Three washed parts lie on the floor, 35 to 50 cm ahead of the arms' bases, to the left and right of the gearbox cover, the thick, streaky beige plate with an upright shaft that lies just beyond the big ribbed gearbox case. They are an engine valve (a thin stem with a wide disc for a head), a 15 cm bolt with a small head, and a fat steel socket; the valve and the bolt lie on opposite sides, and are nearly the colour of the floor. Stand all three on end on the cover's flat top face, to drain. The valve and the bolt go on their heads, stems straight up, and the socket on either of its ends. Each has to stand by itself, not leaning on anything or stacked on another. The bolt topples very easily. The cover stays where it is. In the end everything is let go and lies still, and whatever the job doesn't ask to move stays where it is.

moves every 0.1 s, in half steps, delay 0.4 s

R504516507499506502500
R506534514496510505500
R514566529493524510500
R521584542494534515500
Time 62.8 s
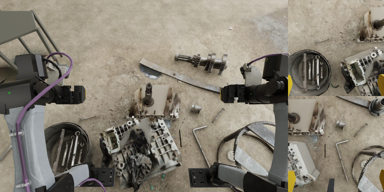C562 R587642321498590544600502500093 L426638321498588547600503500093

R529610559490550520500
R536622569491560524500
R537624573491568524500
R537620573493572525500
R535612573493572525500
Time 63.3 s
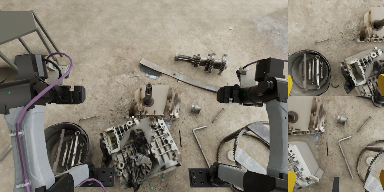C562 R588653323497593537599507490093 L426638321498588547600503500093

R536612569492574527500
R535612565490574526500
R530614559488574528500
R527612558487574530500
R524610559487574531500
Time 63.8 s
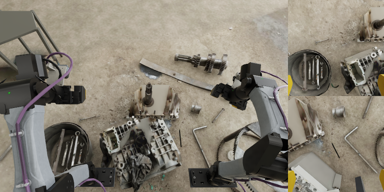C562 R593679335496596527586517451093 L426638321498588547600503500093

R525604564489574530500
R526598568491574529500
R526600568491574531500
R524604566488574532500
R522614561487574531500
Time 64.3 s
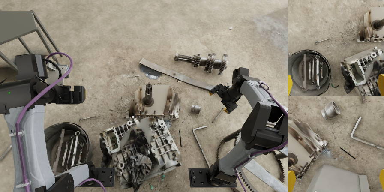C562 R599705344490598516553519417093 L426638321498588547600503500093

R518620553484574533500
R511630547482572534500
R506638542482572534500
R499644531482570532500
R491650522482568532500
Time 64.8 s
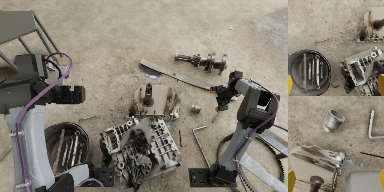C562 R604728357482597514510516402093 L426638321498588547600503500093

R482630524486550525500
R476610531493532517500
R477574527497518512500
R481548523498512508500
R480526513498506508500
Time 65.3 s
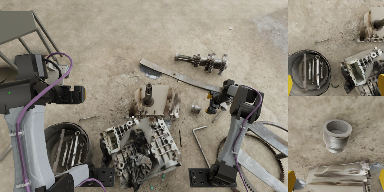C562 R606758364471595513469504405093 L426638321498588547600503500093

R478516504496502507500
R479512494494502507500
R479512492494500507500
R481514488491500508500
R481514488491500508500
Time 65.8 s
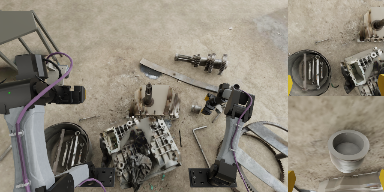C562 R606770369470594517458503409093 L426638321498588547600503500093

R479514487491500508500
R478514483491500508500
R478514483491500508500
R478514483491500508500
R478514483491500508500
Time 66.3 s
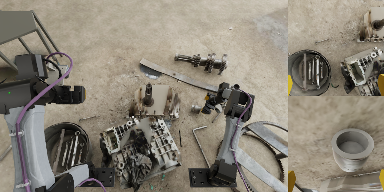C562 R606770370471594518457504410093 L426638321498588547600503500093

R476514482491500508500
R478514483491500508500
R480514482491500508500
R482514482492500506500
R482514482492500506500
R482514482490500505500
R476526474492498506500
R468538466492498506500
R462552468491496508500
R456562472491494510500
R455570483491496508500
R457570489493496508500
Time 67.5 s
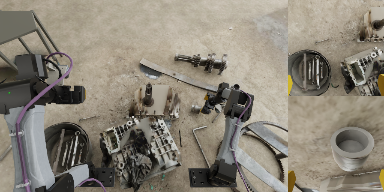C562 R605771370470594518457504410093 L426638321498588547600503500093

R465558500496498505500
R471550506
R477536506
R482526503
R486516498
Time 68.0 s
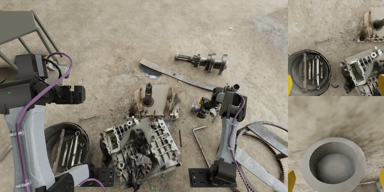C562 R599781366467593514459499409093 L426638321498588547600503500093

R488510497
R495504496498500501500
R499498498
R499500496
R497500495
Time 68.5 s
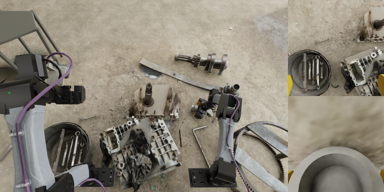C562 R596788368467593514460500408093 L426638321498588547600503500093

R497500495
R497500495
R497500495
R497500495
R498500493
R497502491
R497502489
R497502489
R497502489
R497502489
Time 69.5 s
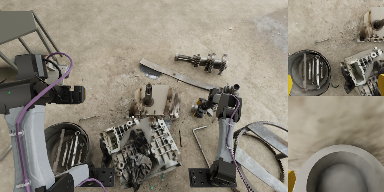C562 R597787369467593515460501408093 L426638321498588547600503500093

R495504488
R497504489
R497504489
R497504489
R497504489496500501460
R497504489496500501460
R497504489496500501460
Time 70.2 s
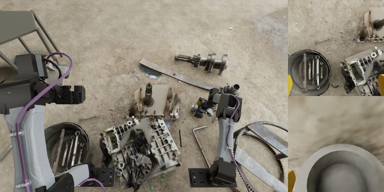C562 R597787369467593515460501408093 L426638321498588547600503500093

R498504491498500499460
R498504493498500499460
R498504493498500499460
R503462518506498500490
R506420543517498499490
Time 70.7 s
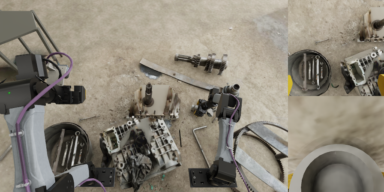C562 R597787369467593514460500408065 L426638321498588547600503500093

R510392551528486491490
R515366563538476484490
R513340583556458473490
R511326597571444465490
R496332597575436460490
R485346592573434459490
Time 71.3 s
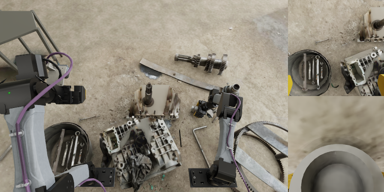C562 R595785365466593512461498408065 L426638321498588547600503500093

R475366591571434458490
R468378587569436456490
R464384594572438455490
R460382601574438453490
R456380612579438452490
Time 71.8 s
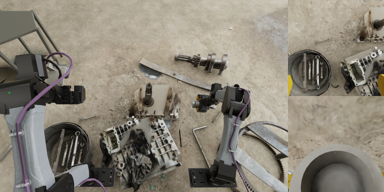C562 R592765370472592527493526404065 L426638321498588547600503500093

R455378618581440451490
R453388615581442451490
R451398611581442451490
R450412604579444451490
R448424599577446452490
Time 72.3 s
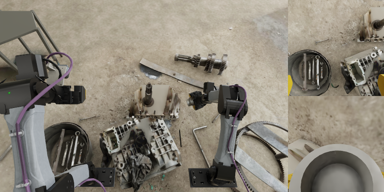C562 R580759373476589539536546419065 L426638321498588547600503500093

R446420599579448451490
R442422598581448451490
R439416601584452450490
R437406607586454448490
R434400610589456447490
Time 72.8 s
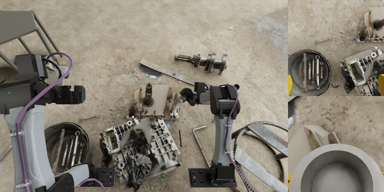C562 R568756381476580554571552454065 L426638321498588547600503500093

R430390615593458448490
R423390619596460449490
R418394615598462450490
R418418607595466453490
R421438598592470456490
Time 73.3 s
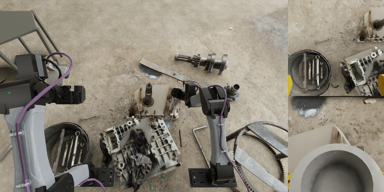C562 R556756387474571566591541491065 L426638321498588547600503500093

R442456583575482472490
R464464571558494486490
R483444566549502496490
R492424569549506502490
R496432555543506502490
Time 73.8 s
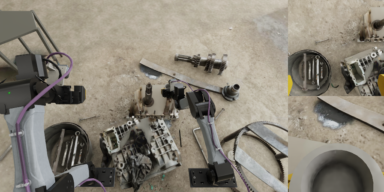C562 R541760398469554578595513529065 L426638321498588547600503500093

R496436549541504504490
R498434541537504503490
R498434535533504501490
R504472514516504501490
R510508495502502499490
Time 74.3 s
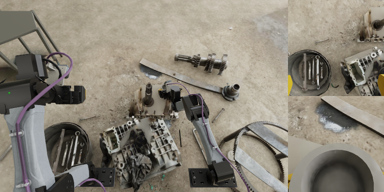C562 R536767403468548582594504535065 L426638321498588547600503500093

R510506495
R509506497
R507506496
R507506496
R507506496
R507506496
R506506495
R506504495
R506504495
R506504495
R505504497
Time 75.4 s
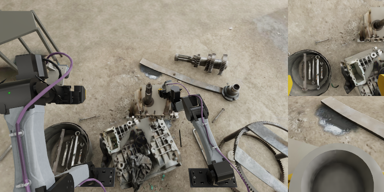C562 R536767404467545583594503535065 L426638321498588547600503500093

R505504497
R503504497
R503504497
R503504497
R503504497
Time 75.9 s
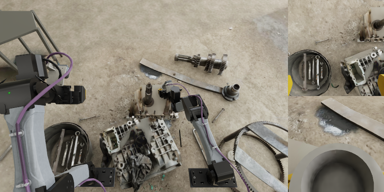C562 R536767404467544584594503535065 L426638321498588547600503500093

R503504497
R503504497
R502504499
R502504499
R502504499
R504504499496502499529
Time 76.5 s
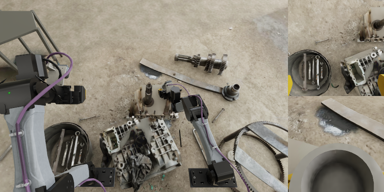C562 R536767404467543584594503535065 L426638321498588547600503500093

R504504499496502499529
R504502499498502499525
R500492506
R499484512
R498478514
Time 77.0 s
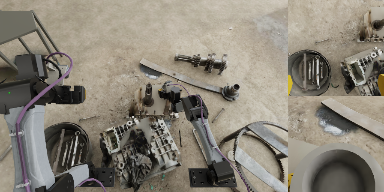C562 R536768403467544584594503535080 L426638321498588547600503500093

R500478515
R500478515
R500478515
R498478514
R498478514
R498478514
R498478514
R498478514
R498478514
R495420532516500503500 L496518505498504501500
R492360550527502506500 L495534511495506503500
R494332542527502506500 L489570522489516507500
R494300542531502507500 L484594533486522511500
R507280531531502507500 L476622545482532518500
R522280517529504507500 L471636556481540522500
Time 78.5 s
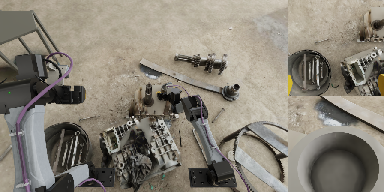C562 R537771401468547582594503535092 L426639322498588547600503499093

R554294495524510505500 L465646561480546525500
R582304483520514504500 L462646564479550527500
R592334479513516504500 L460644563479552529493
R589362482510516503500 L459646561476554531493
R562396489510512503500 L462648558474556532489
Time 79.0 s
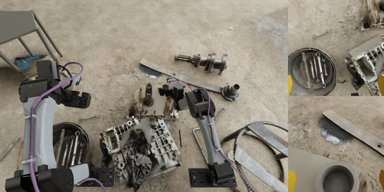C562 R539747399469543585594502534092 L425661327500594534598506483093

R539428489504506501500 L463650554472558531493
R518450495 L466652550471560533490
R508456502 L469652547469562533493
R502490494500500500500 L469650549469562533489
R496524484494498500500 L468646553468560530493
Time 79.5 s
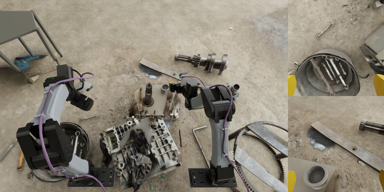C562 R555727393477542588597502524092 L418691337494598517588513454082

R498520487 L465640556472560531490
R496514493 L465638556473558529493
R498510493 L467640542473556529489
R497508495 L469646533471554529493
R499506496 L472650519469550526493
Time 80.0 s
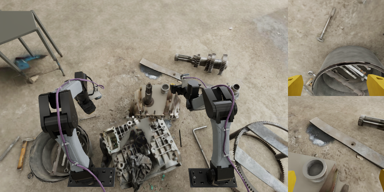C562 R556728391478545587597502524092 L414721344483599501567512427068

R497506495 L474652511469548526500
R497506495 L467632505477536520500
R497506495 L458610500483524514500
R497506495 L461574499489516509500
R497506495 L464552502491510508500
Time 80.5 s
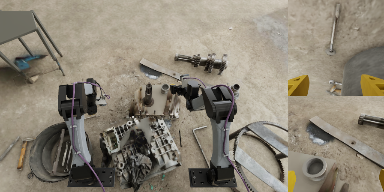C562 R556729390478546586597502524092 L408755354467594493538506408053

R497506497 L471528493492506506500
R498504499 L479520486490504505500
R498500499 L488514478488504505500
L491514474488504505500
L491514474486504504500
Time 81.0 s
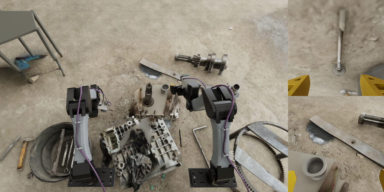C562 R556730390478546586597502524092 L403772357461592494526504404053

L491514472486504504500
R498496501 L492514471486502504500
R498498501 L492514471486502504500
L492514471486502504500
R498496501 L492514471487502502500
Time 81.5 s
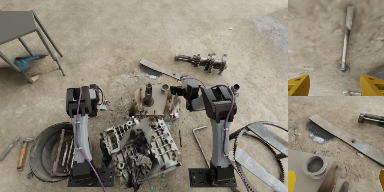C562 R556730390478547586597502523092 L402773358460592495525506403053

R498498501 L492516471487502502500
R498498501 L492516471487502502500
R496498501 L492514471487502502500
R496496501 L492514471487502502500
R498498501 L488526471489502503500
R498496501 L483538474491504503500
R498496501 L473558463486504504500
R498496501 L469572449480504504500
L465578448477504506500
L464576452479504506500
L465564463484504506500
L468556468486504504500
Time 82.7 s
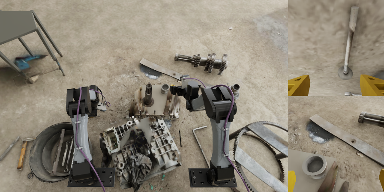C562 R556730390478547586597502523092 L401776358460592496524507403052

L473542471489504503500
L479534473489502503500
L485524473489502503500
L491520474487502502500
L496510478489502501500
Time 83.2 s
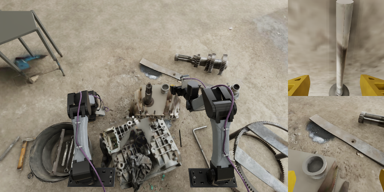C562 R556730390478547586597502523092 L396788354459591492524503403052

L501504484492502500500
L502506480490502499500
L500506477490502499500
L500506477490502499500
L500506477490502499500
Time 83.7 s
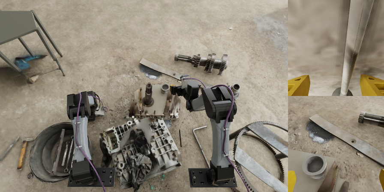C562 R556730390478547586597502523092 L394790355459591494524504403052

L500506477490502499500
L500506477490502499500
L502506478490502499500
L502506478490500499500
L502506478490500499500
L502506478490500499500
L502506478490500499500
L502504480492500500500
L502504480492500500500
L500514458483500501500
L500522437475500501500
L499522439475500501500
L499520446479500502500
L499508477489500501500
L500498500500500500500
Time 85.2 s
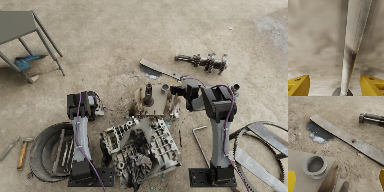C562 R556730390478547586597502524092 L394790354459591493524503403052

hold
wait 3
L500500500500500500460
L500500500500500500460
L501500498500500500466
L500500500500500500486
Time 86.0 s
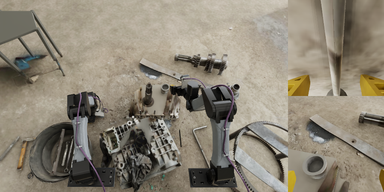C562 R556730390478547586597502524092 L394791352459591490524500403052

L501500498500500500493
L501500498498500499493
L501500498498500499493
L499476502
L500452506501500498493
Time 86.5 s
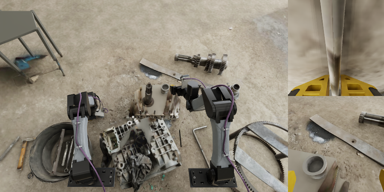C562 R556730390478547586597502524092 L394790352459590490524500403008

L505422504501500488493
L510392507504500478493
L520354525513496464493
L528332531520494454493
L566338538522490446493
L601356540522490440493
L630388560524490434493
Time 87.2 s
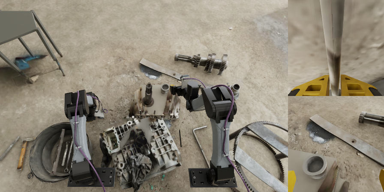C562 R556730390478547586597502524092 L396784349464593488524497403008

L652410572525488430493
L666432587530490426493
L671436607537490425493
L669446604535488423493
L666460601534486420493
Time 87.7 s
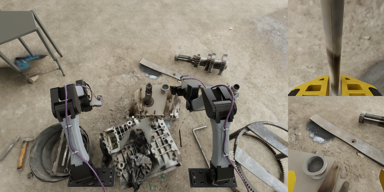C562 R556730390478547586597502524092 L403758357489599502528506404008

L666456601535488418493
L667456598535488418493
L668456594532490420493
L668450594532492420493
L667446591532494422493
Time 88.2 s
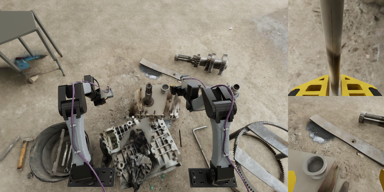C562 R556730390478547586597502524092 L434752371531593519536507407008

L663442590533496422493
L662446588532496426493
L659448583531496430493
L648476571527498437493
L635502559523500444493
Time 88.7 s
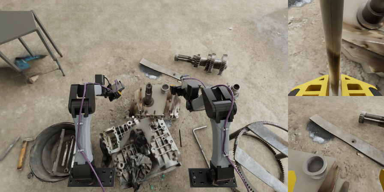C562 R556730390478547586597502524092 L461749384562570535545505411008

L595524545516500461493
L559536532512500474493
L530522526509500484493
L520508525512502487493
L513514512509500492493
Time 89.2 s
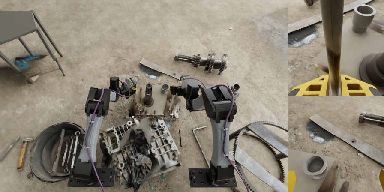C562 R556730390478547586597502524092 L487753395578543545550500413008

L513520506506502493493
L511520499
L509520497
L504514495
L501510496
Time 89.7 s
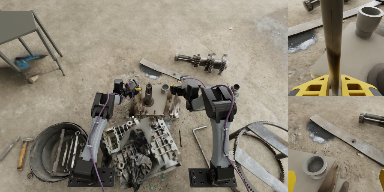C562 R556730390478547586597502524092 L492759399581536547550499414008

L501510496
L504510495
L506510493
L506510493
L506510493
L506510493
L506510493
L504510493
L504510495
L504508495
L502508494
L502508494
L502510494
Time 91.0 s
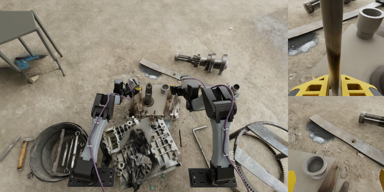C562 R556730390478547586597502524092 L492759400581535547550500413008

L502508494
L502508494
L502510494
L502510494
L502508494
L500508494496500499540
L500508494498500499540
L499508496498500499540
L501504496498500499516
L501502498498500499510
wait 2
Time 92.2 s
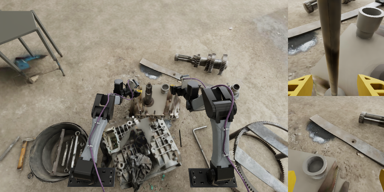C562 R556730390478547586597502524093 L492760400581535547550500413049

hold
R515506490496504501500 L495462511507498498500
R529514479493508502500 L489424524513496498500
R558528459485518502500 L480410519515496498500
R588540441476526503500 L476382524520494497500
R616548424467540507500 L461346532528492496500
R633550416462548508500 L449328531530490496500
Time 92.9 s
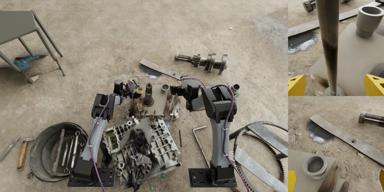C562 R556730390478547586597502524093 L492761398581535546550498413062

R640558406453556509492 L432320517530486496500
R641568396449562510492 L420320503526484497500
R639576389445564511487 L411324492523482499500
R637580382442566512491 L405328489521480498500
R636582378440566512487 L415346491519482499500
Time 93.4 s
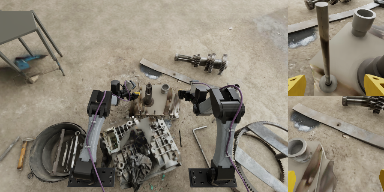C562 R573736380490557582599508506091 L486753394579537548553496415062

R636582371440566512492 L425366492517484499500
R634582373442564512487 L447396495515488500500
R631582380444562513491 L464420494510492501500
R621602400447556511487 L481436501512496501500
R606632408444552513492 L489442507512498501500
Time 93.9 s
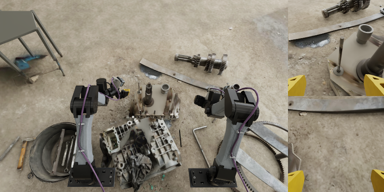C562 R596745367510574566595513471073 L470734388574537557562496422062

R566654426448534514495 L495464509510500501500
R534652441455520512500 L498482506508500500500
R510622451464510508500 L498482508508500500500
R502596457469508505500 L498480508508500500500
R496568451474506505500 L498480508508500500500
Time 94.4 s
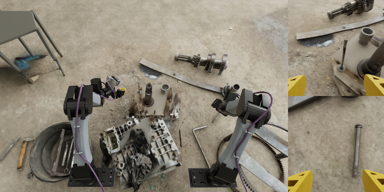C562 R627756358525587543575510435053 L464727385571537560566496425062

R491554447474506503500 L498480508508500500500
R487550440474506505500 L498480508508500500500
R487550438474506505500 L498480508508500500500
R487550438474506503500 L500480508508500500500
R487550440476506503500 L498480508508500502500
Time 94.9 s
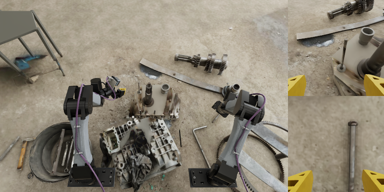C562 R632769360525590536572508431052 L464727385571537560566496425062

R487550440476506503500 L498482506508500502500
R487550440476506503500 L498484506506500502500
R487550440476506503500 L498484506506500502500
R487550440476506503500 L498484506506500502500
R487544444476504503500 L498484506506500502500
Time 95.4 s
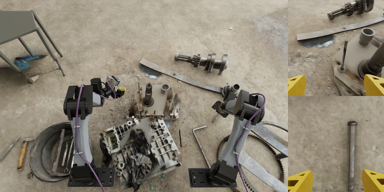C562 R632769360524590536572508431052 L464727386571536561566497425062

R490530457482502503500 L498484506506500502500
R495514475489502503500 L498484506506500502500
R498504487 L498484506
R497504489 L498484506
R498502491 L499486504
R498502493 L499486504
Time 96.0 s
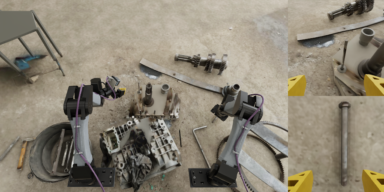C562 R630775354524593527571502429052 L464727386571536561566497425062

R498502493 L499486504
R498502493 L499488504
R500502494 L499488504
R500502494 L499488504
R500502494 L499488504
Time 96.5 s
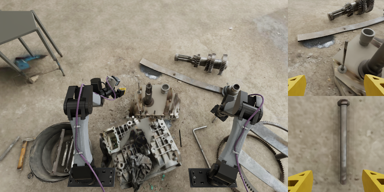C562 R630775353524594526570502429052 L464727386571536561566498425062

R500502494 L499488504
R500502494 L499488504
R500502494 L499488504
L499490502
L500496500
hold
L499504498
L499506498
L499506498
L499506498
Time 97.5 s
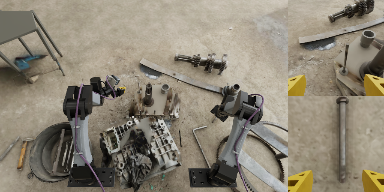C562 R630775352524594525570502429052 L464724387571535562566500425062

L499506498
L499506498
L499506498
L499506498
R507514504502498499500 L499506498
R516530509507498498500 L501506498
R523552513506498500500 L501504498
R527564521508496500500 L501504498
R524558526506494500500 L501504498
R515550527506494502500 L501504498
R509530528506494502500 L501504498
R505520526505494504500 L501504498
R499508518503494503500 L501504496
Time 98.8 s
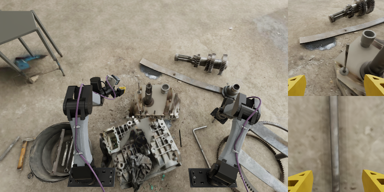C562 R633785350523595523569500428052 L464724387571535562566500425062

R496504513503494503500 L501504498
R496500507 L501504498
R498500506502496501500 L501504498
R498500506 L501504498
R498500508 L501504496
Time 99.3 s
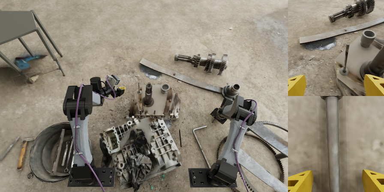C562 R636791353524594524569501428052 L464724387571535562566500425062

R498500508 L501504498
R498500508 L501504498
R498500508 L501504498
R498500508 L501504498
R498500508 L501504498
R498500506 L501504498
R496500505 L501504498
R497500503 L501504498
R497500503 L501504498
R497500503 L501504498
R497500503 L501504498
R497500503 L501504498
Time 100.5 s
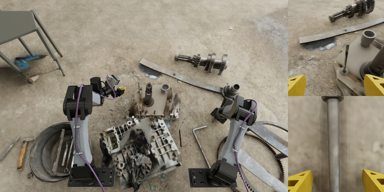C562 R636791354525594524570500428052 L464724387571535562566500425062

R496500505501500502460
R497500503501500502460
R497500503502500501467
R498500501502500501487
R498500501500500500489
R498500501500500500489
R498500501500500500489
R503466511504500499490
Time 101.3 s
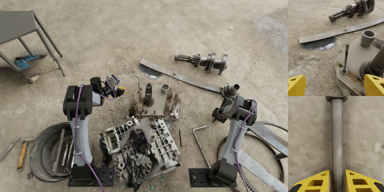C562 R636791354524594525570501429012 L464724387571535562566500425062

R508430523507500498490
R500398523510502509490
R496368526513504519490
R489328538524508532490
R482304540529514542490
R444310535526516552490
R405326532522516559490
R366362523515516569490
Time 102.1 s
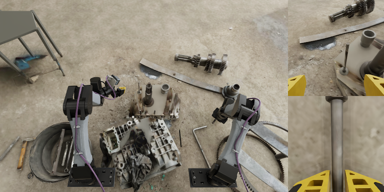C562 R633784352517596523570505429012 L464724386571535562566500425062

R343386516509516576490
R323406514503516580490
R318410515498516583490
R323400527494518584490
R332388538492518583490
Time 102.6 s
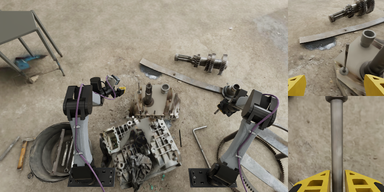C562 R626756357497594535559530425012 L464724386571535562566500425062

R331402527481518586490
R332418519470518587490
R330416516464516585490
R328420510456512585490
R328428503448510583490
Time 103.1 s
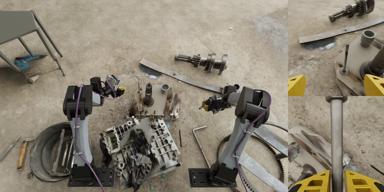C562 R593747359456584532531548418012 L464724386571535562566500425062

R329430501445508582490
R331434506448504576490
R333436513454500572490
R343462508454496564490
R354484500456494558490
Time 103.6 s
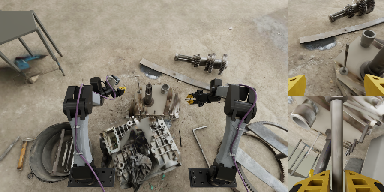C562 R567736365428565525508543410012 L464724386571535562566500425062

R393514495459494546490
R429530494466494538490
R465526500477498529490
R480514504487498521490
R488498505494500519490
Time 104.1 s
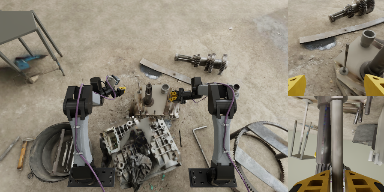C562 R535735367409541508498515401012 L464724386571535562566500425062

R487488509499498516490
R488480505499498516490
R489476503497498516490
R497484497493500510490
R505494491491502503490
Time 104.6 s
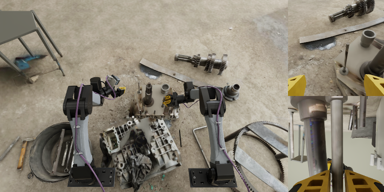C562 R529746366406534503498504400012 L464724386570535562566500425062

R503494490491502503490
R503494490490500505490
R503494490490500505490
R503494490490500505490
R502490492492500506490
R501488496493500504490
R501486496494500505490
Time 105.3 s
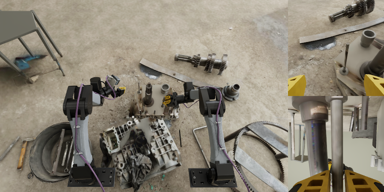C562 R529747366406534503498504400012 L464725386570535562566500425062

R501486496494500505490
R501486496494500505490
R501486496494500505490
R501486496494500505490
R501486496494500505490
R501486496494500505490
R501486496494500505490
R499486498496500505490
R498486499
R496486501
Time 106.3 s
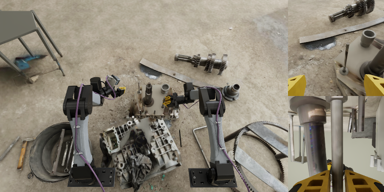C562 R530747365406534502498502400012 L464725386570535562566500425062

R496486501
R498494501
R496500499
R496506501
R496512499501500502490
R496518499
R496518499
R498520501
R497518503
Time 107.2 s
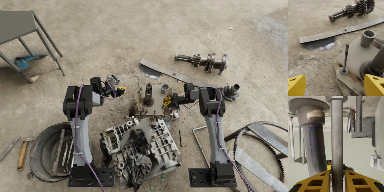C562 R530748365406534502498500400012 L464725386570535562566500425062

R496512507505498504490
R496508507505498504490
R496504507505498504490
hold
hold
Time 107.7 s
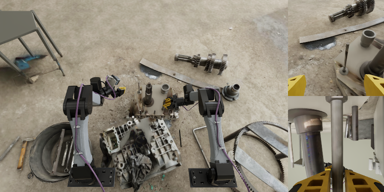C562 R530752364406534502498498400012 L464725386570535562566500425062

R497500497
hold
R497498497
R496498499
hold
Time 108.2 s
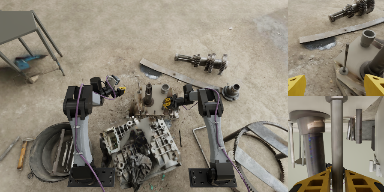C562 R530753365406534502498501400012 L464725386570535562566500425062

R496498499
R497498497
R497498497
R497498497
R497498497
R497498497501500502540
R497498497499500502540
R497498497499500502540
R497498497499500502513
R497498497499500502506
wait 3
R511472505504504501500
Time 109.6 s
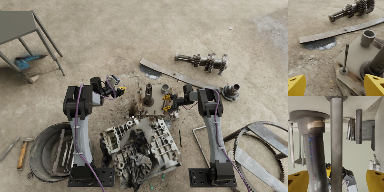C562 R530753365406534502498501400062 L464725386570535562566500425062

R525444514506506500500
R542418519508510500500
R556388537515514500500
R573364534515518500500
R582360520513520500500
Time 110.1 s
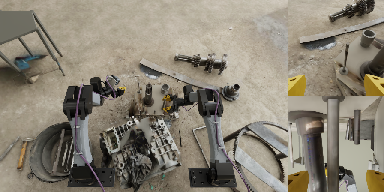C562 R530754363406533502498500400062 L464725386570535562566500425062

R593360496506524500500
R601360476502528499500
R591376467500526500500
R579390467498524501500
R552420478498516501500
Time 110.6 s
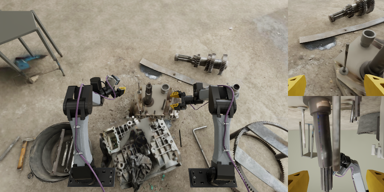C562 R541739364406533511489501401062 L464725386570535562566500425062

R535444479496510501500
R516462488496506501500
R507472492
R504484501501500498500
R502496513504498495500
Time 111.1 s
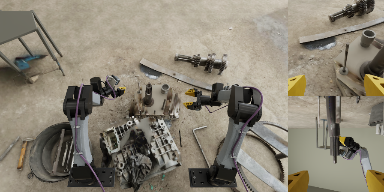C562 R559719358410533528471501404062 L464725386570535562566500425062

R502496513504498495500
R502494513
R502498507
R503500505
R503500505
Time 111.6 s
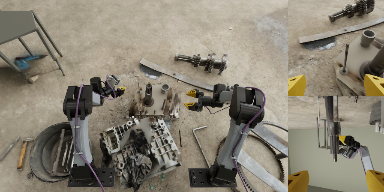C562 R560718357410533529469500405062 L464725386570535562566500425062

R503500505
R503500505
R503500505
hold
hold
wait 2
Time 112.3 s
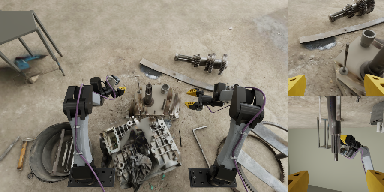C562 R561717358410533529470501405062 L464725386570535562566500425062

R502506501
R502506499
R501506498
R501506498
R500506500
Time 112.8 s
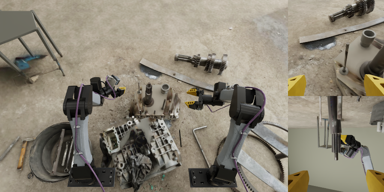C562 R561717359410533529470501405062 L464725386570535562566500425062

R502506501
R502506501
R502506501
R502506501
R502506501
R500504500
R500504500
R501504498
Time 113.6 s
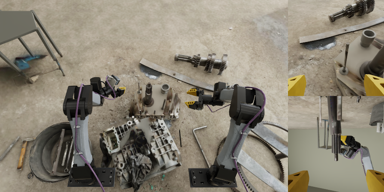C562 R561717359410533529470501405062 L464725386570535562566500425062

done
